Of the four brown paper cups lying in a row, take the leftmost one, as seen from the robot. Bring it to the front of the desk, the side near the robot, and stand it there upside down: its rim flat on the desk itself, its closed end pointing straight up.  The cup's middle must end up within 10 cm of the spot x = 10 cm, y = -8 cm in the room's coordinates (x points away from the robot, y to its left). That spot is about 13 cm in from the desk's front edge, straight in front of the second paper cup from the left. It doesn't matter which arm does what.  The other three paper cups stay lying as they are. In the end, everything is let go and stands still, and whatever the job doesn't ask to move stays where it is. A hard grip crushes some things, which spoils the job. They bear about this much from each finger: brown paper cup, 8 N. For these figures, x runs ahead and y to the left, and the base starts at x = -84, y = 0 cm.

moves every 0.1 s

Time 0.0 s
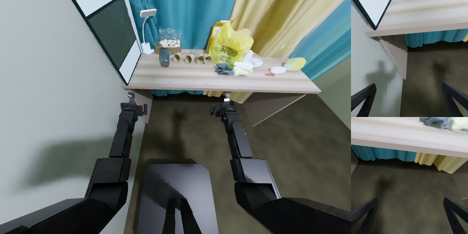C560 R575628352509553585599485499099e581605233 L440628351491553585599511503099e436605233

R500495488 L498494498497500499481
R503491475 L497487496495500498481
R502486465 L495476498496500498491
R502486462 L490472498496499498500
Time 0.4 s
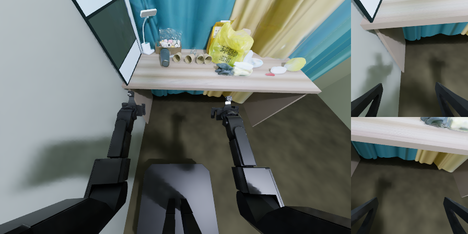C560 R574625342508553584599485500099e582605225 L441627348493562578600509502079e436605233

R505484469 L489472500498499499500
R506482470 L490470501498500499500
R506481467 L492471499495500498500
R506483466 L490470501496499499500
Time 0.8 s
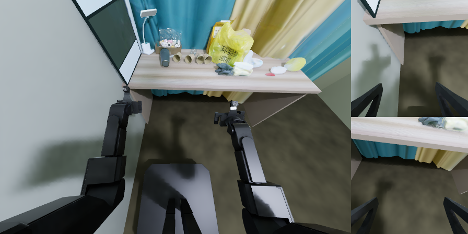C560 R574620330508553584599486500099e583604213 L438620345494570571600506501079e433604235

R506484466 L491468502497500498500
R506482467 L491470499496500498500
R505483468 L489471499497499499500
R504484469 L491473500498500498500
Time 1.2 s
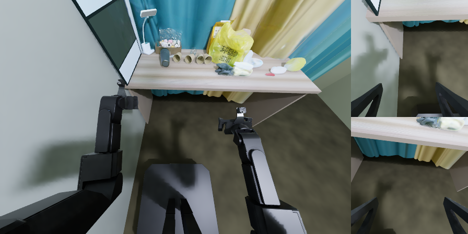C560 R575614318508553585599486500099e584601201 L437612343497577564600503501079e431603239

R504486472 L493476501498500499500
R505487476 L491479501498499500500
R505490480 L494482502499500499500
R505492487 L495486502
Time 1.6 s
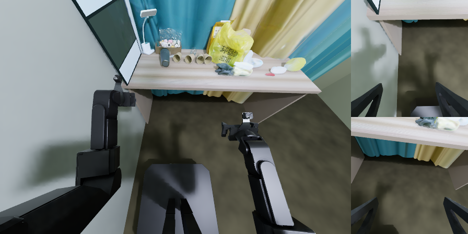C560 R576610310508553585599486499099e584598193 L435607342498580560600502500079e429602242

R504495488 L494487501501499500500e486494504
R504495489 L495488500500499499500e485493505
R504496489 L495488501500501501500
R504496490 L498489503
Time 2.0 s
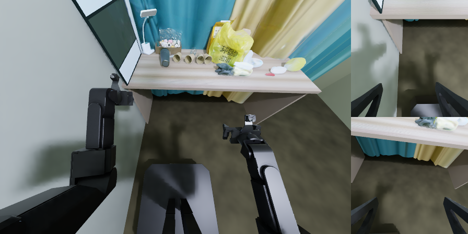C560 R576609307508552585599486499099e584597190 L434605342498581558600501502079e425600242

R504496491 L500489503500501500500
R504496490 L499490502
R504496490 L498488502501501500500e484492505
R504497493 L498491501e482492503
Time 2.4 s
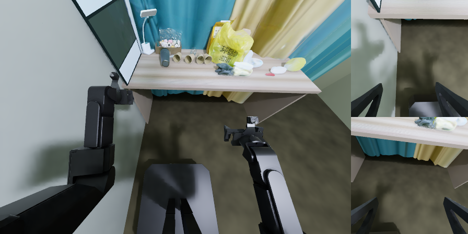C560 R576608304508552585599486499099e584595187 L434604341500582557600499501079e424599243

R504499496 L495492502
R504500498 L500494502
R504500498 L502494503
R504500498 L501494503
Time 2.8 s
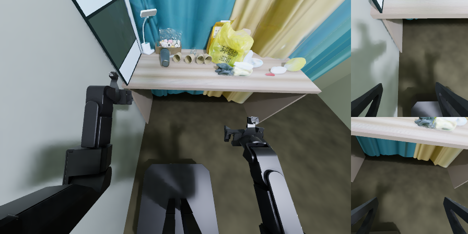C560 R576607304508552585599486499099e584595187 L433603341499582557600501501079e421598243

R504500498 L501494503
R502500498 L500495502
L499498500
hold
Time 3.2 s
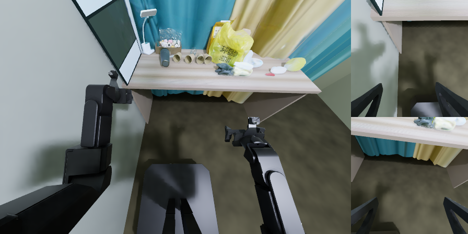C560 R577607303509553585599486499099e585595187 L433602342499582557600501500079e421598244

B504498500
B509495500
B513493500
B516491500
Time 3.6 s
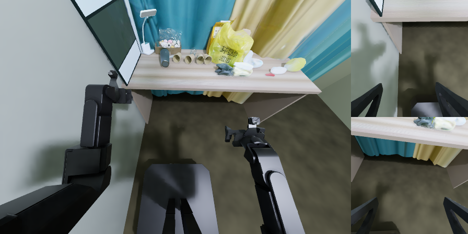C560 R577607303509553585599486499099e585595186 L433602342499582558600501500079e421598244

B518490500
B518490500
B518490499
B518490499
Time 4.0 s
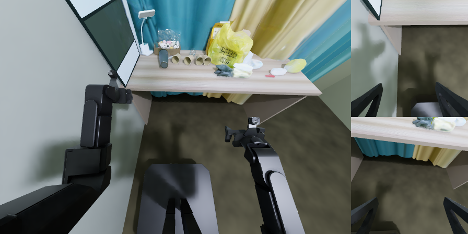C560 R577607303509553585599486499099e585595186 L433602342499582558600501500079e421598244

B518490500
B518490500
B518490500
B518490500
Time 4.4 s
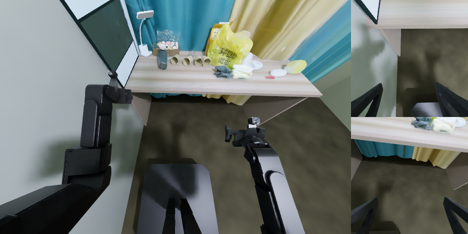C560 R577607303509553585599486499099e585595186 L433602342499582558600501500079e421598244

B517490500
B517490500
B517490500
B518490500
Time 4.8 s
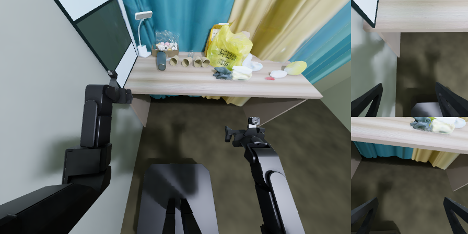C560 R577607303509553585599486499099e585595186 L433602342499582558600501500079e421598244

B518490499
B518489499
B518489500
B518489500
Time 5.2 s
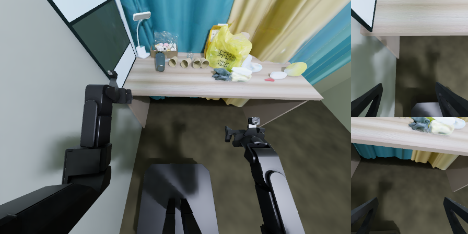C560 R577607303509553585599486499099e585595186 L433602342499582558600501500079e421598244

B518490500
B518490500
B518490499
B518490499
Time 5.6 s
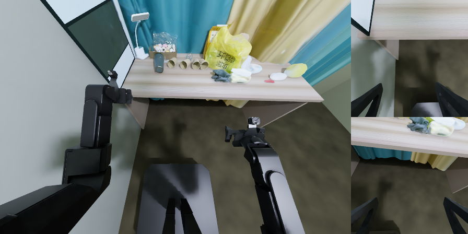C560 R577607303509553585599486499099e585595186 L433602342499582558600501500079e421598244

B518490500
B518490500
B518490500
B517490500
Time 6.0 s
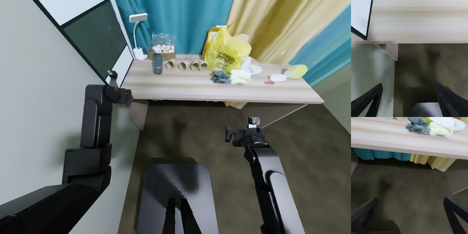C560 R577607303509553585599486499099e585595186 L433602342499582558600501500079e421598244

B517490500
B517490500
B518490500
B518490499
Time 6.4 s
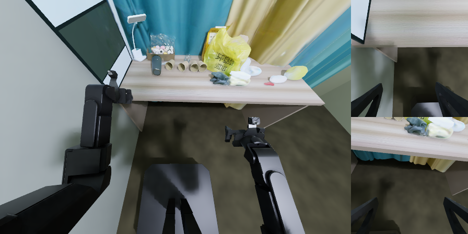C560 R577607303509553585599486499099e585595186 L433602342499582558600501500079e421598244

B518489499
B518489500
B518489500
B518490500
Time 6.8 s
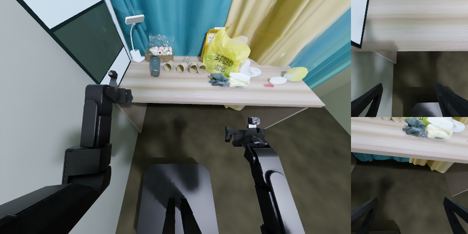C560 R577607303509553585599486499099e585595186 L433602342499582558600501500079e421598244

B518490500
B518490499
B518490499
B518490500
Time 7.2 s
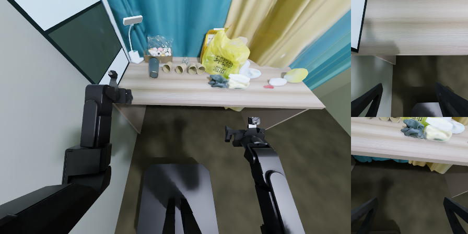C560 R577607303509553585599486499099e585595186 L433602342499582558600501500079e421598244

B518490500
B518490500
B517490500
B517490500
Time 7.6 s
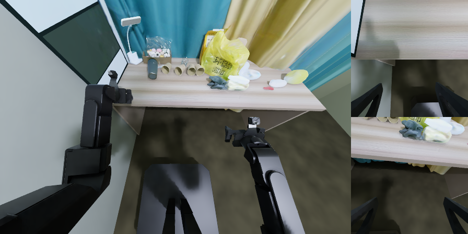C560 R577607303509553585599486499099e585595186 L433602342499582558600501500079e421598244

B517490500
B518490499
B518490499
B518490500
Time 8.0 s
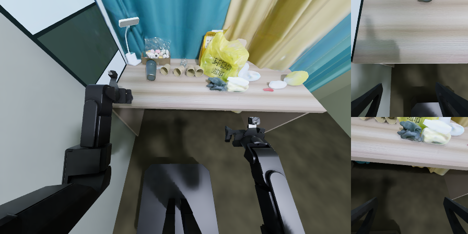C560 R577607303509553585599486499099e585595186 L433602342499582558600501500079e421598244

B518489500
B518489500
B518489500
B518490499
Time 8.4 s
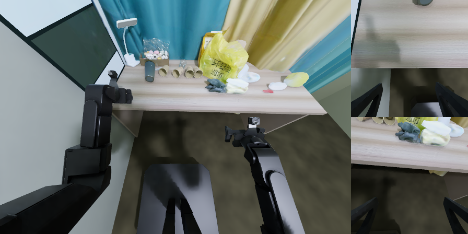C560 R577607303509553585599486499099e585595186 L433602342499582558600501500079e421598244

B518490499
B518490500
B518490500
B518490500
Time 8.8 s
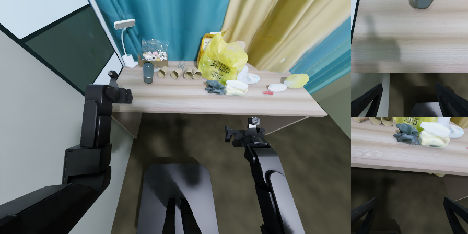C560 R577607303509553585599486499099e585595186 L433602342499582558600501500079e421598244

B518490500
B517490500
B517490500
B517490500
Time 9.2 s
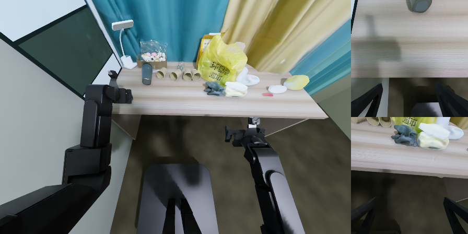C560 R577607303509553585599486499099e585595186 L433602342499582558600501500079e421598244

B518490500
B518490499
B518490499
B518490500
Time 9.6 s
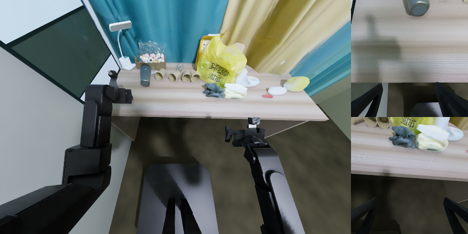C560 R577607303509553585599486499099e585595186 L433602342499582558600501500079e421598244

B518489500
B518489500
B518489499
B518490499
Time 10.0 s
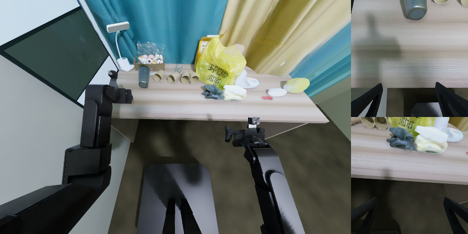C560 R577607303509553585599486499099e585595186 L433602342499582558600501500079e421598244

B518490500
B518490500
B518490500
B518490500
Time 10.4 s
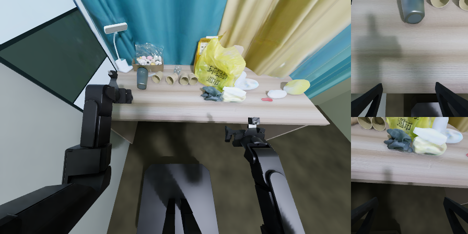C560 R577607303509553585599486499099e585595186 L433602342499582558600501500079e421598244

B518490500
B517490499
B517490499
B517490500
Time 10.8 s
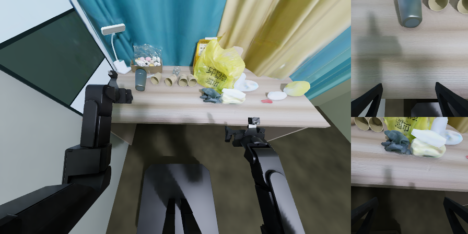C560 R577607303509553585599486499099e585595186 L433602342499582558600501500079e421598244

B518490500
B518490500
B518490500
B518490500
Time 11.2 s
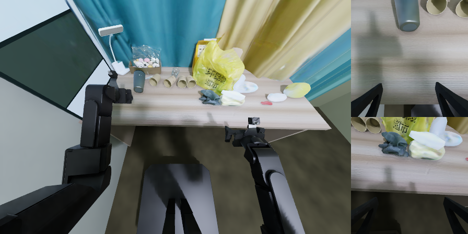C560 R577607303509553585599486499099e585595186 L433602342499582558600501500079e421598244

B518490499
B518489499
B518489500
B518489500
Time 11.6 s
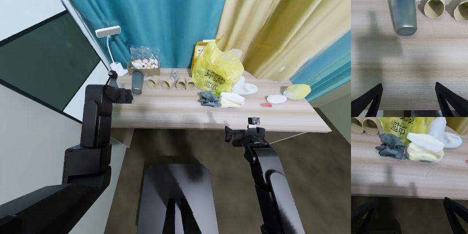C560 R577607303509553585599486499099e585595186 L433602342499582558600501500079e421598244

B518490500
B518490500
B518490500
B517490499
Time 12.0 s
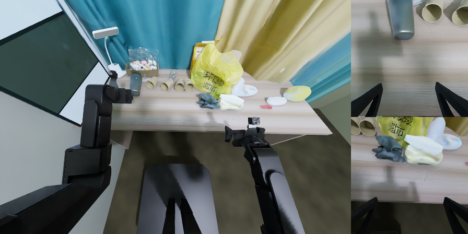C560 R577607303509553585599486499099e585595186 L433602342499582558600501500079e421598244

B517490499
B517490500
B518490500
B518490500
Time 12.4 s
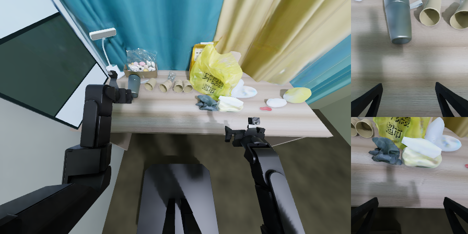C560 R577607303509553585599486499099e585595186 L433602342499582558600501500079e421598244

B518490500
B518490500
B518490500
B518490499
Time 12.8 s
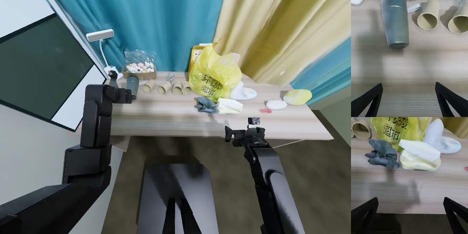C560 R577607303509553585599486499099e585595186 L433602342499582558600501500079e421598244

B518490499
B518489500
B518489500
B518489500
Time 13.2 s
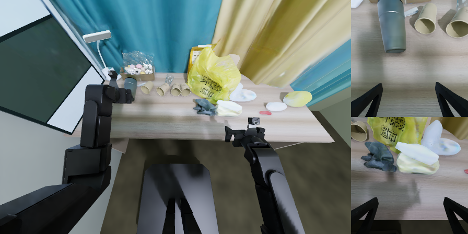C560 R577607303509553585599486499099e585595186 L433602342499582558600501500079e421598244

B518490500
B518490499
B518490499
B517490500
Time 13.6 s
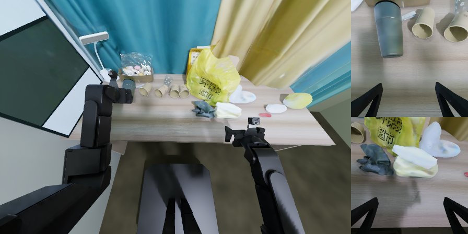C560 R577607303509553585599486499099e585595186 L433602342499582558600501500079e421598244

B517490500
B517490499
B518490500
B518490500
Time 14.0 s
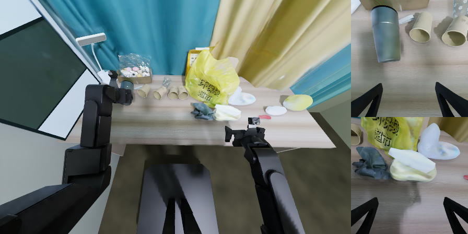C560 R577607303509553585599486499099e585595186 L433602342499582558600501500079e421598244

B518490500
B518490500
B518490499
B518490499
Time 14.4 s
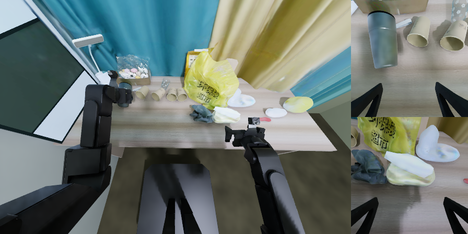C560 R577607303509553585599486499099e585595186 L433602342499582558600501500079e421598244

B518490500
B518490500
B518489500
B518489500
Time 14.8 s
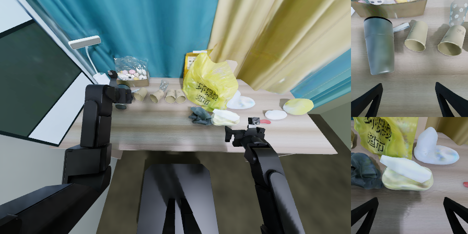C560 R577607303509553585599486499099e585595186 L433602342499582558600501500079e421598244

B518489500
B518490499
B518490499
B517490500
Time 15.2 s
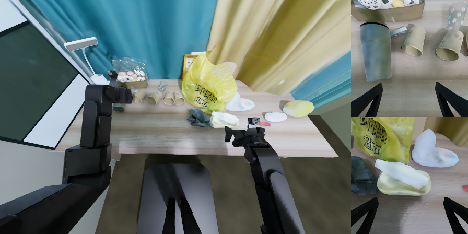C560 R577607303509553585599486499099e585595186 L433602342499582558600501500079e421598244

B517490500
B517490500
B518490500
B518490500
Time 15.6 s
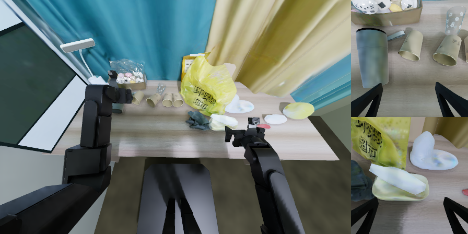C560 R577607303509553585599486499099e585595186 L433602342499582558600501500079e421598244

B518490500
B518490499
B518490499
B518490500
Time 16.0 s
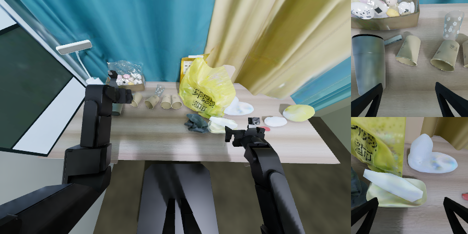C560 R577607303509553585599486499099e585595186 L433602342499582558600501500079e421598244

B518490500
B513492500
B509494500
B505497500
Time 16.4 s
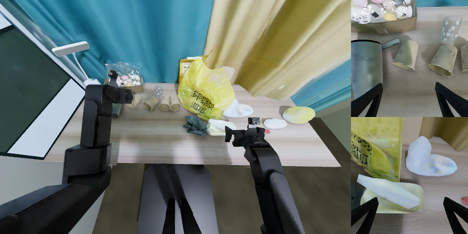C560 R577607303509553585599486499099e585595186 L433602342499582558600501500079e421598244

hold
hold
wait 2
L503501510495500500500
L506502520490501500500
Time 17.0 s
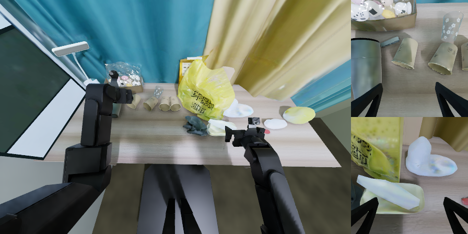C560 R577607303509553585599486499099e585595186 L434602343499584553600501500079e419596247

L507501530486503500500
L506505527483505500500e453451551
L499510521482506503500
L481511516481506511500
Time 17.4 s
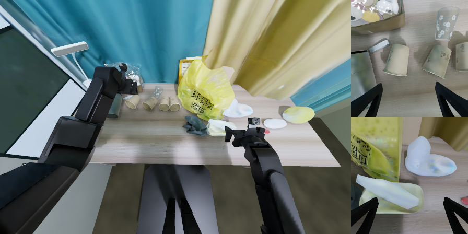C560 R577607303509553585599486499099e585595186 L438603352505594533600498491079e407580266

L494512515481506505500e473440545
L494512515483507509500
L486513514485506512500
L489515512485506512500e504456537
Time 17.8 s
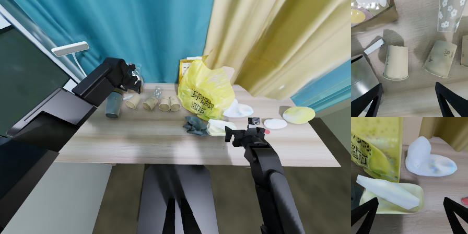C560 R577607303509553585599486499099e585595186 L440607357499599511598503479079e402561282

L488517510489506514500e507465530
L484514511495505514500
L490514507497504510500
L496514504498503507500
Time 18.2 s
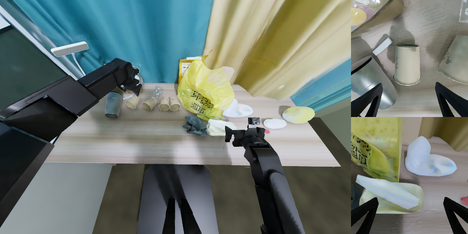C560 R577607303509553585599486499099e585595186 L435613359484599503594516471079e404552289

L503509505500503504500e506487512
L503506506501502503500e504484512
L496503506501502505500
L494506505501501503500
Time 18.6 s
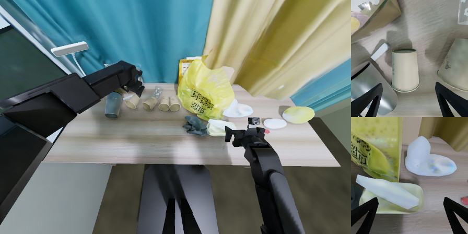C560 R577607303509553585599486499099e585595186 L436615360482598505592519467079e406549292

L494508503501501504500
L495506502500500503500e503490507
L498505500e502490507
L495498503500500503500
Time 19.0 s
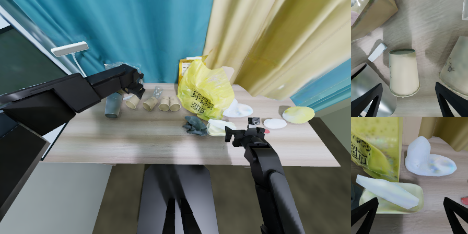C560 R577607303509553585599486499099e585595186 L437618360480598504591520465079e406547294

L495496505
L496497505
L496497504
L497498503
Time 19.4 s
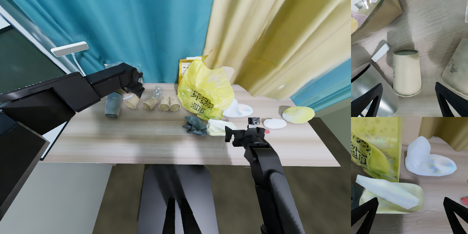C560 R577607303509553585599486499099e585595186 L436617361479598505591521466079e406547294

hold
hold
hold
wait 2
L498506501501499500500
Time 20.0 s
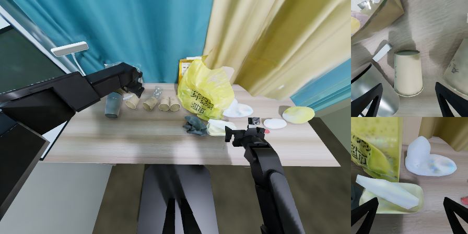C560 R577607303509553585599486499099e585595186 L435617361479598506592522466079e406547294

L497512501
L495519499
L496523498499499500500
L499528495e509505505
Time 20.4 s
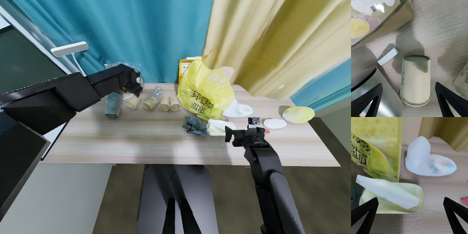C560 R577607303509553585599486499099e585595186 L431621364478597508592523469079e407547294

L502529493e510505505
L503518495
L504513498
L506513498
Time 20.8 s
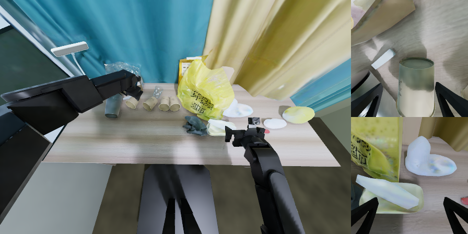C560 R577607303509553585599486499099e585595186 L430627363477597507592524469079e409548295

L506514497
L506515496
L506514494
L506514494
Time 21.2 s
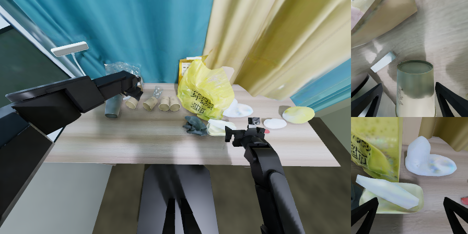C560 R577607303509553585599486499099e585595186 L429629364477597508592524470079e410549296

L506515494e506502503
L506516494e507503504
L505510495
L507505498
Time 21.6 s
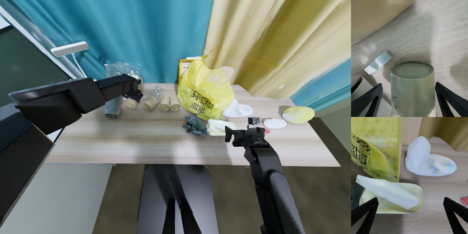C560 R577607303509553585599486499099e585595186 L429633362477597506592524469079e411549296

L508504498
L508505498
L508504498
L508504498
L507503498
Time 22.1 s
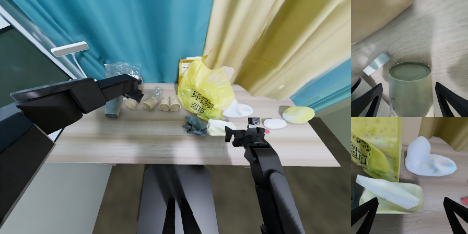C560 R577607303509553585599486499099e585595186 L429633363477597507592524469079e411549297

L505502499
L503502499
L502501498
L501501498
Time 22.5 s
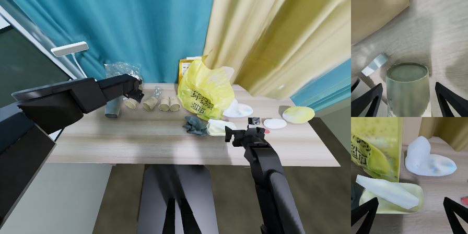C560 R577607303509553585599486499099e585595186 L430633363478597507592523468079e412549297

L500501498
L500502498
L499501499
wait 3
L500500500500500500495
L499500500500500501495
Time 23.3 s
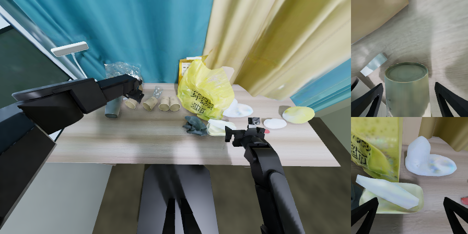C560 R577607303509553585599486499099e585595186 L430633362478597506592523468078e412549297

L499500500500500501495
L500500500500500500495
L500500500500500500495
L500500500500500500495
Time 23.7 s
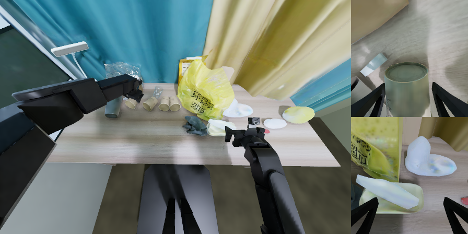C560 R577607303509553585599486499099e585595186 L430633362478597506592523468069e412549297

L499500500500500500495
L500500500500500500495
L500500500500500500495
hold
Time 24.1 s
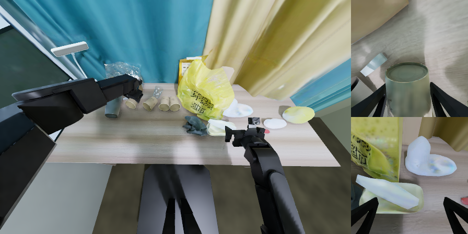C560 R577607303509553585599486499099e585595186 L430633362478597506592523468062e412549297

hold
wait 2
L500500500500500500495
L500500500500500500495
L500500500500500500495
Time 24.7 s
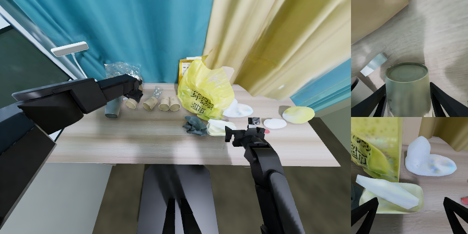C560 R577607303509553585599486499099e585595186 L430633362478597506592523468061e412549297

L500500500500500500509
hold
L501492500
L501484499
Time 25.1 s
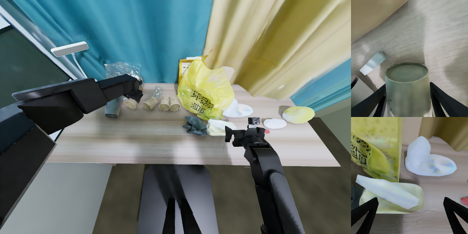C560 R577607303509553585599486499099e585595186 L431633362478597505592523468061e411549297

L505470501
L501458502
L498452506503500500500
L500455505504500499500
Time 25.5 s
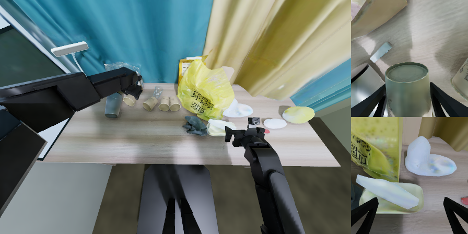C560 R577607303509553585599486499099e585595186 L433621360477597504592523468061e407544296

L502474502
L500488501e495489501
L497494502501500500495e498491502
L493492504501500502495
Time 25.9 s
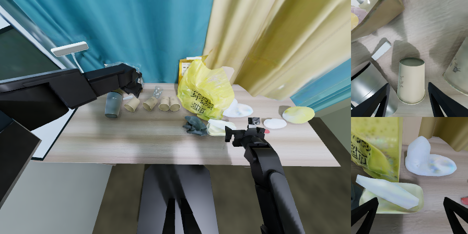C560 R577607303509553585599486499099e585595186 L435618360479598505592522467056e406542296

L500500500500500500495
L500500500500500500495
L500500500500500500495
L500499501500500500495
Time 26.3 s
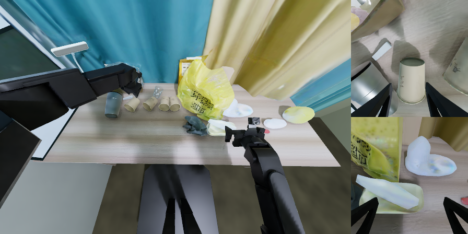C560 R577607303509553585599486499099e585595186 L435618360479598505592522467050e406542296

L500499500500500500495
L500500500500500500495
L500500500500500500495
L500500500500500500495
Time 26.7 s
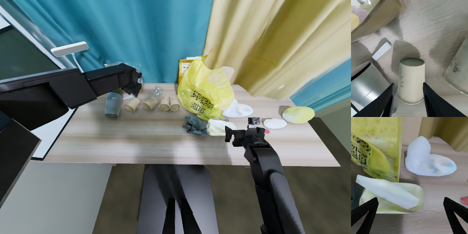C560 R577607303509553585599486499099e585595186 L435618360479598505592522467041e406542296

L500500500500500500495
L500499500500500500495
L500499500500500500495
L500499501500500500495
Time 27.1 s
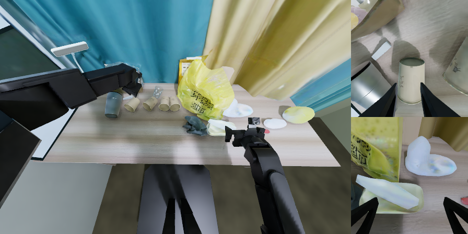C560 R577607303509553585599486499099e585595186 L435618360479598505592522467033e406542296

L500499501500500500495
L500499501500500500495
L500499501500500500495
L500499501500500500495
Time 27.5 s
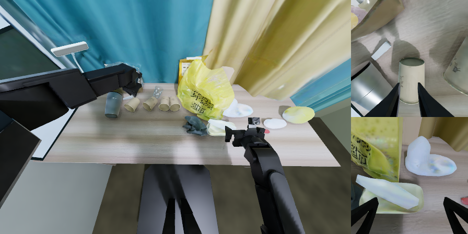C560 R577607303509553585599486499099e585595186 L435618360479598505592521467025e406542296

L500499501500500500495
L500499501500500500495
L500500500500500500495
L500500500500500500495
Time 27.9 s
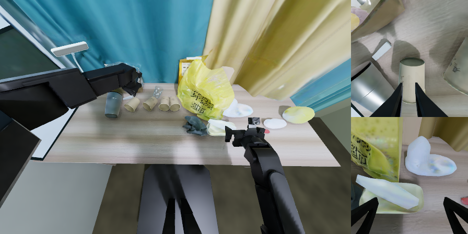C560 R577607303509553585599486499099e585595186 L435618360479598505592522467017e406541296

L500500500500500500495
L500500500500500500495
L500500500500500500495
L500500500500500500495
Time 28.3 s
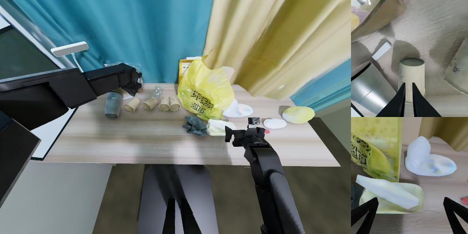C560 R577607303509553585599486499099e585595186 L435618360479598505592522467008e406541296

L500500500500500500495
L500500500500500500495
hold
hold
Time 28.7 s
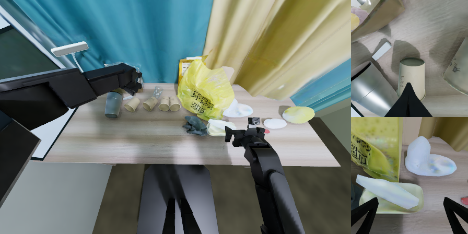C560 R577607303509553585599486499099e585595186 L435618360479598505592522467000e406541296

hold
L498501497500500498540
L497501494499501496540
L494501491498501495540
L491501491498500495540
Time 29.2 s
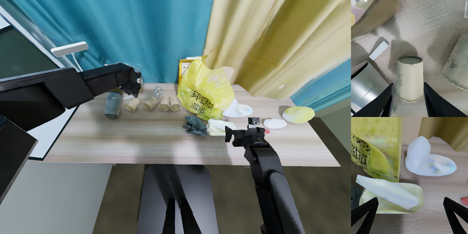C560 R577607303509553585599486499099e585595186 L434617359484599504593516466051e404541295

L493502491499501495536e490492494
L495504490498501495521e491492495
L491502490498502498506
L494497497
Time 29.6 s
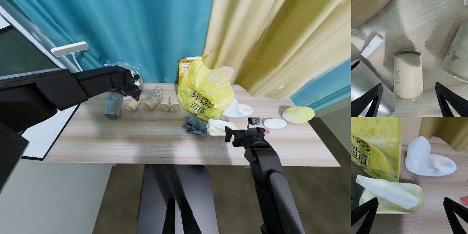C560 R577607303509553585599486499099e585595186 L433619355490600501593510464079e402539293

L496497498
L500497499
L500498499
L499498500
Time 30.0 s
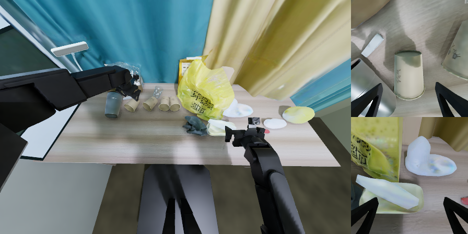C560 R577607303509553585599486499099e585595186 L433619355490600501593509464079e401539292

L498498500
L498499499
hold
hold
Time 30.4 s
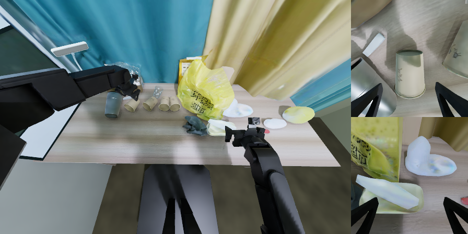C560 R577607303509553585599486499099e585595186 L432618355491600501593509465079e400539292

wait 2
L501507500
L501513500
L500518500
L498525498498500501500
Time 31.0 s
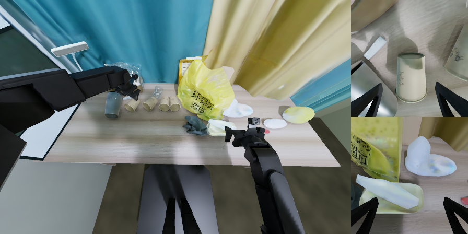C560 R577607303509553585599486499099e585595186 L431620356492600503593509464079e401540292

L501529497
L504526498
L504519498
L502517498
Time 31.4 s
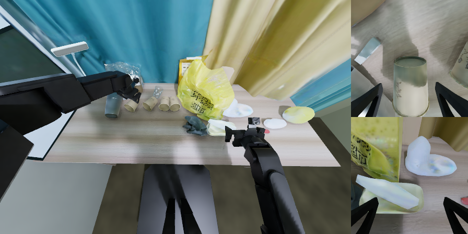C560 R577607303509553585599486499099e585595186 L431626356492600503593508464079e403542293

L502517498
L503518497
L503518496
L503514497
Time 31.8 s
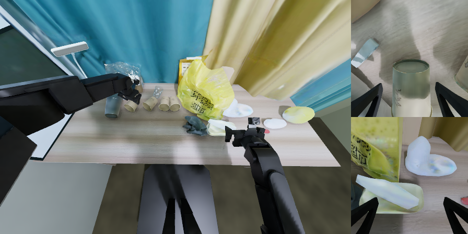C560 R577607303509553585599486499099e585595186 L431629356493600503593508465079e404544293

L503513497
L503514498
L503516498
L503514497
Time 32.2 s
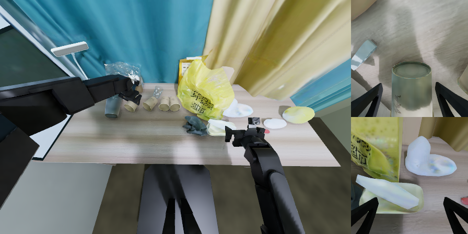C560 R577607303509553585599486499099e585595186 L431632356493600503593508465079e405545293

L503511497
L504509498
L504508498
L504508498
L504508498
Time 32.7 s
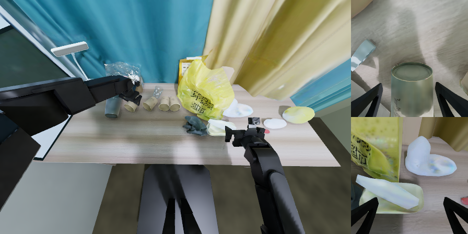C560 R577607303509553585599486499099e585595186 L431633356492600502593508465079e405546294

L504507497
L501504498
hold
hold
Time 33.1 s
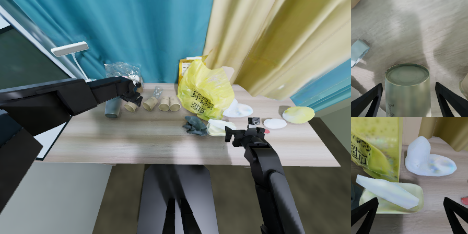C560 R577607303509553585599486499099e585595186 L432634356492600501593508464079e406546294

hold
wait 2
L501500500500500500495
L501500500500500500495
L501500500500500500495
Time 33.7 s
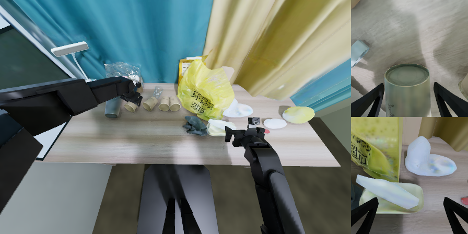C560 R577607303509553585599486499099e585595186 L432634356491600501593508464074e406546294

L500500500500500500495
L500500500500500500495
L500500500500500500495
L500500500500500500495
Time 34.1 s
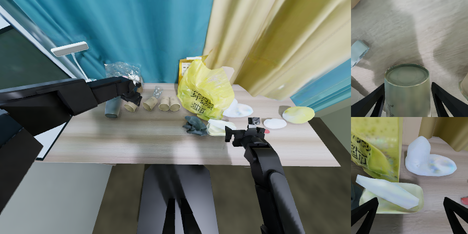C560 R577607303509553585599486499099e585595186 L432634356491600501593508464066e406546294

L500500500500500500495
L500500500500500500495
hold
hold
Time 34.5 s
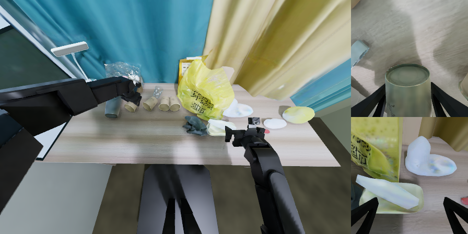C560 R577607303509553585599486499099e585595186 L432634356491600501593508464062e406546294

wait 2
L500500500500500500495
L500500500500500500495
L500500500500500500495
L500500500500500500509
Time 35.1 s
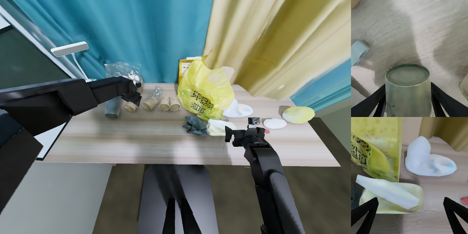C560 R577607303509553585599486499099e585595186 L432634356491600501593508464061e406546294

hold
hold
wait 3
L500492500
L500484500
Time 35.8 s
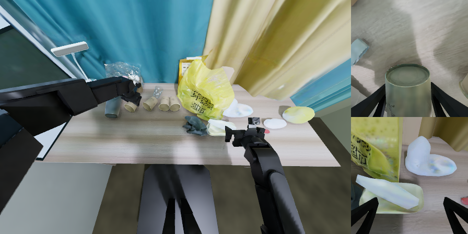C560 R577607303509553585599486499099e585595186 L432634355491600500593509464062e406546294

L502468501
L502456503
L497451506504501499500
L496455504504500498500
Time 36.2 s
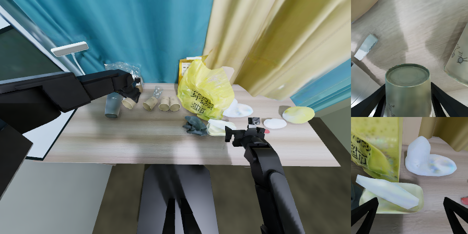C560 R577607303509553585599486499099e585595186 L433622354490599500592510463062e402541293

L499473499
L499486500
L498492501
L497492502
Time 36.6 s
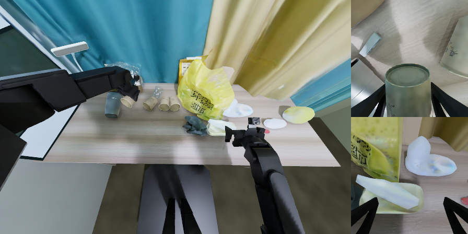C560 R577607303509553585599486499099e585595186 L433619354490600501592509462062e400539292

L497492502
L497492502
L496492502
L497494502
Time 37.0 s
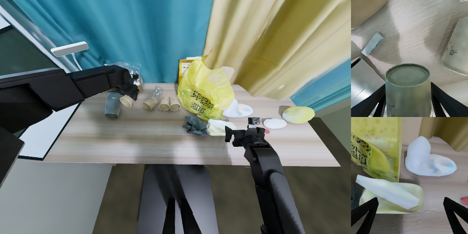C560 R577607303509553585599486499099e585595186 L433617354491600502592509463062e400539291

L499497501
hold
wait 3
L501496497504500498500
L501492493509500496500
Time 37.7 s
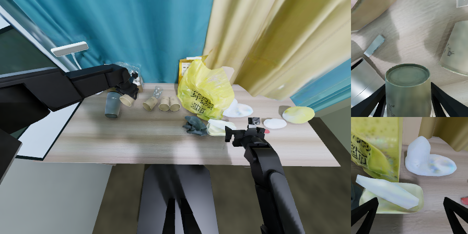C560 R577607303509553585599486499099e585595186 L433615355494600507593508464062e397538290

L502493486513501495500
L504497481514502494500
L509503473514504493500
L511502473515503493500
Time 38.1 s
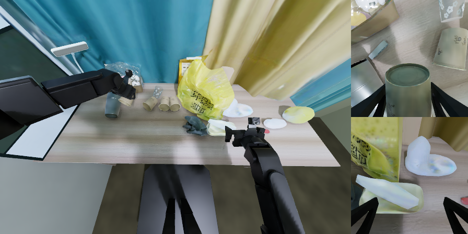C560 R577607303509553585599486499099e585595186 L434611351503595531594508466062e388538279

L512501472515503493500
L513501472515503492500
L514504469514503492500
L513505468515503493500
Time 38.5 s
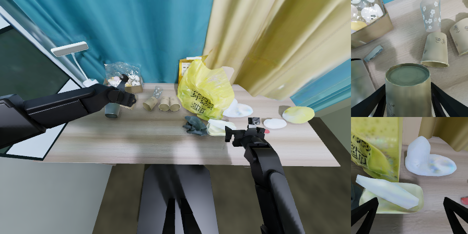C560 R577607303509553585599486499099e585595186 L439609343515583554594506466062e381540267

L515507467515503493500
L516508466514502493500
L517509465514502493500
L518509465514503493500
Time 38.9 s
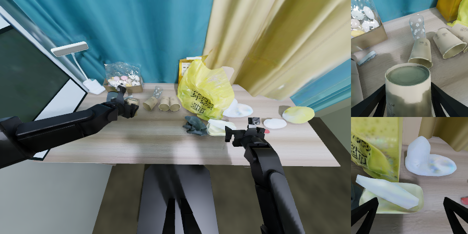C560 R577607303509553585599486499099e585595186 L445609333524564573594504466062e378545258

L517512463513502493500
L515512464514501493500e500523476
L516515463514502493500e503526476
L517517463513502492500
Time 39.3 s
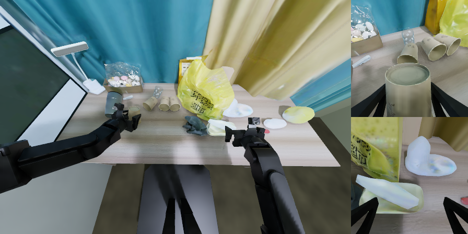C560 R577607303509553585599486499099e585595186 L449610323530543585594504466062e378551250

L520518465514502492500
L522520467513501492500
L515522477505501496500
L509521481504501497500
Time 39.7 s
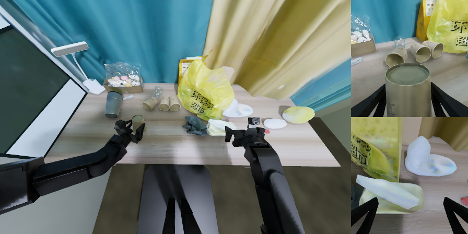C560 R577607303509553585599486499099e585595186 L455612312535520592593501464062e381561244

L508514482509500497500
L511521478506500497500
L511520481503501497500
L507517486502501499500
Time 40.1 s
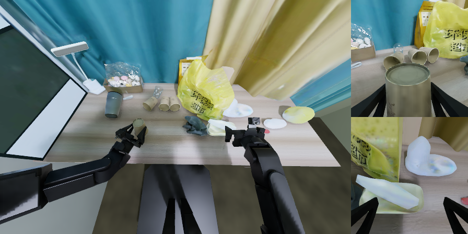C560 R577607303509553585599486499099e585595186 L457614307535508593593500464062e383566241

L506515487502500500500
L508515487
L509514487500501499500
L508512487e507512490
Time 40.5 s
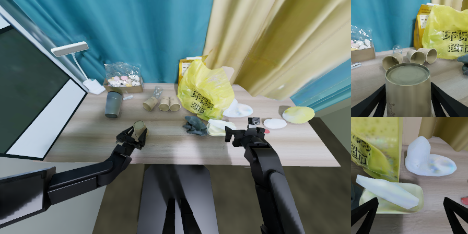C560 R577607303509553585599486499099e585595186 L458616305536504593593501464062e385568240

L508515486500501500500e507513489
L507514487500500498500
L506511493
L504509495
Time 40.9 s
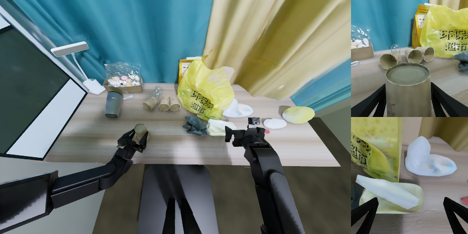C560 R577607303509553585599486499099e585595186 L459617302536503593593500464062e386570238

L504508495
L504508495
L504508495
L504508495
L503507496
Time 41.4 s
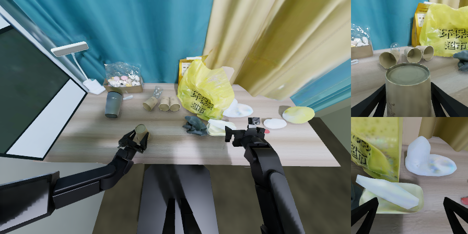C560 R577607303509553585599486499099e585595186 L460619302536503593593500464062e386571238

L502504498
L501501499
hold
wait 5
L500506499
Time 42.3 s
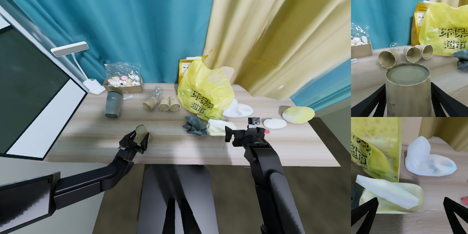C560 R577607303509553585599486499099e585595186 L460619301536503593593500464062e387572237

L500511499
L499515499
L498513500
L497511499
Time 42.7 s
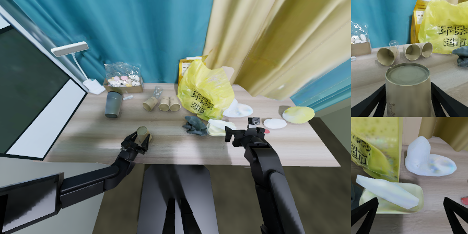C560 R577607303509553585599486499099e585595186 L461623301537503593593500463062e388574237

L497510499
L497510498
L497509498
L497508497
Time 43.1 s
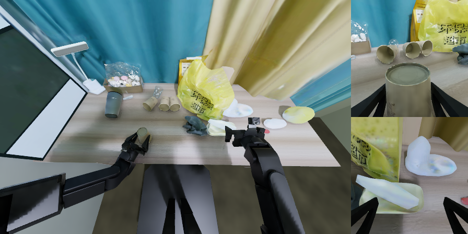C560 R577607303509553585599486499099e585595186 L460625300537502593593500463062e389575237

L497506498
L498506498
L498505499
L497505499
L498505499
L498505499
L498505499
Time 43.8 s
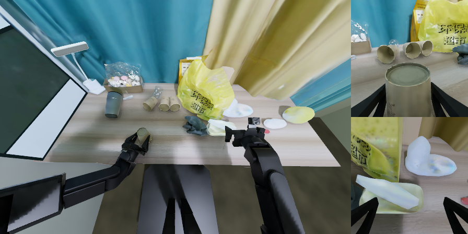C560 R577607303509553585599486499099e585595186 L460625300537502593593500463062e389575237

L498505499
L498504500
L498503500
L498502500
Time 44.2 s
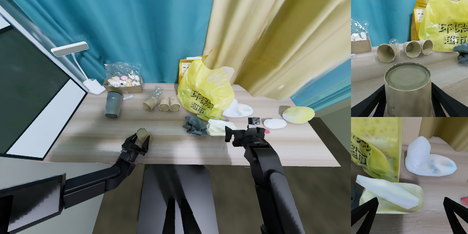C560 R577607303509553585599486499099e585595186 L460626300537502593593500463062e389575237

L498502500
hold
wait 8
L499501500501500501526
L499501500501500501526
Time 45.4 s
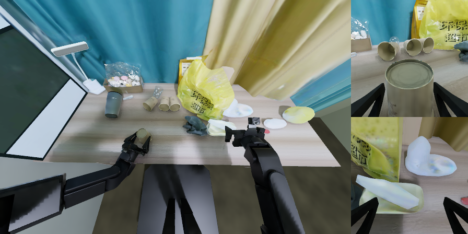C560 R577607303509553585599486499099e585595186 L459628300536504593593501464079e389575237

L502497500501500499515
L505492501
L505493501
L504493501
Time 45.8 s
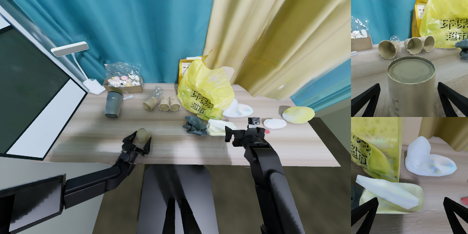C560 R577607303509553585599486499099e585595186 L459628300536504593593501464087e389575236

L503494501
L498493488
L491493476
L487492467
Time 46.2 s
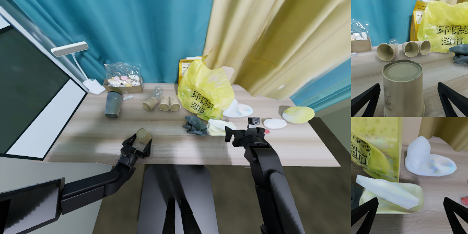C560 R577607303509553585599486499099e585595186 L460625294536501593593498464087e388574234

L481490470499501503500
L483488477
L488489482
L492494488
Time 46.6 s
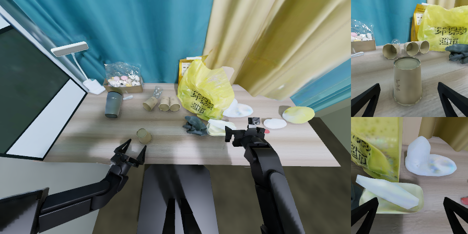C560 R577607303509553585599486499099e585595186 L456622286536502593593498464087e384569229

L491489485
L487481479
L489486482
L494495492
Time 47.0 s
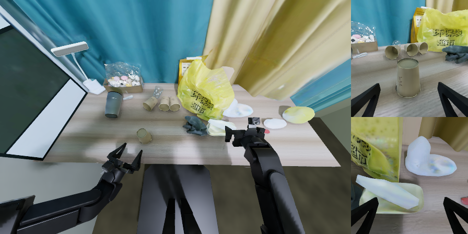C560 R577607303509553585599486499099e585595186 L453618280536503593593499464087e381565227

L497498500
L498498500
L497498500
L497498500
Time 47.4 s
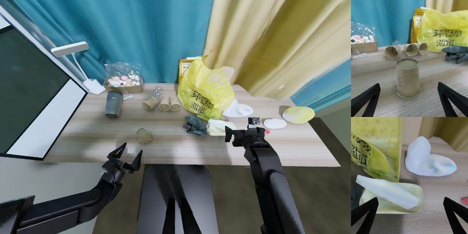C560 R577607303509553585599486499099e585595186 L453617280536503593593499464087e381565227

L497499500
L498499500
hold
hold
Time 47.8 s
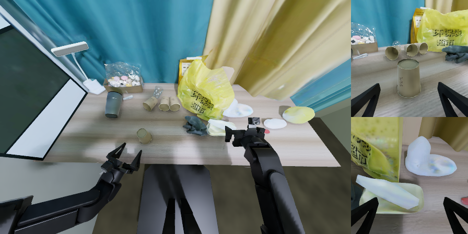C560 R577607303509553585599486499099e585595186 L453617280537503593593500463087e381564227

hold
hold
hold
hold
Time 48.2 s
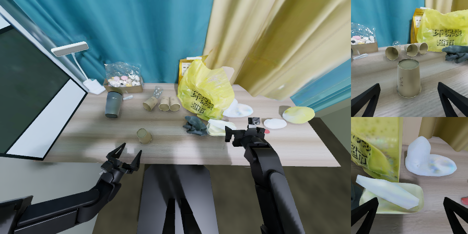C560 R577607303509553585599486499099e585595186 L452617280537503593593500463087e381564227

hold
hold
hold
hold
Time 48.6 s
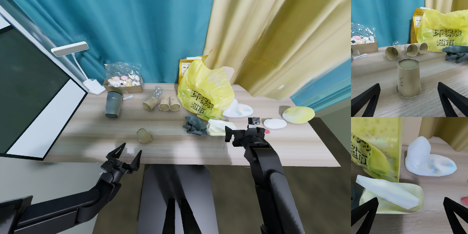C560 R577607303509553585599486499099e585595186 L452617280537503593593500463087e381564227

hold
hold
hold
hold
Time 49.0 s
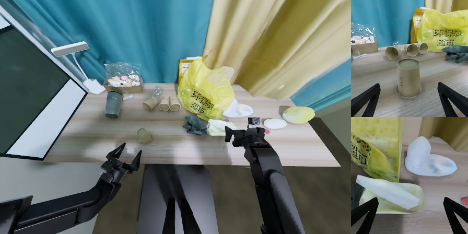C560 R577607303509553585599486499099e585595186 L452617280537503593593500463087e381564227

done
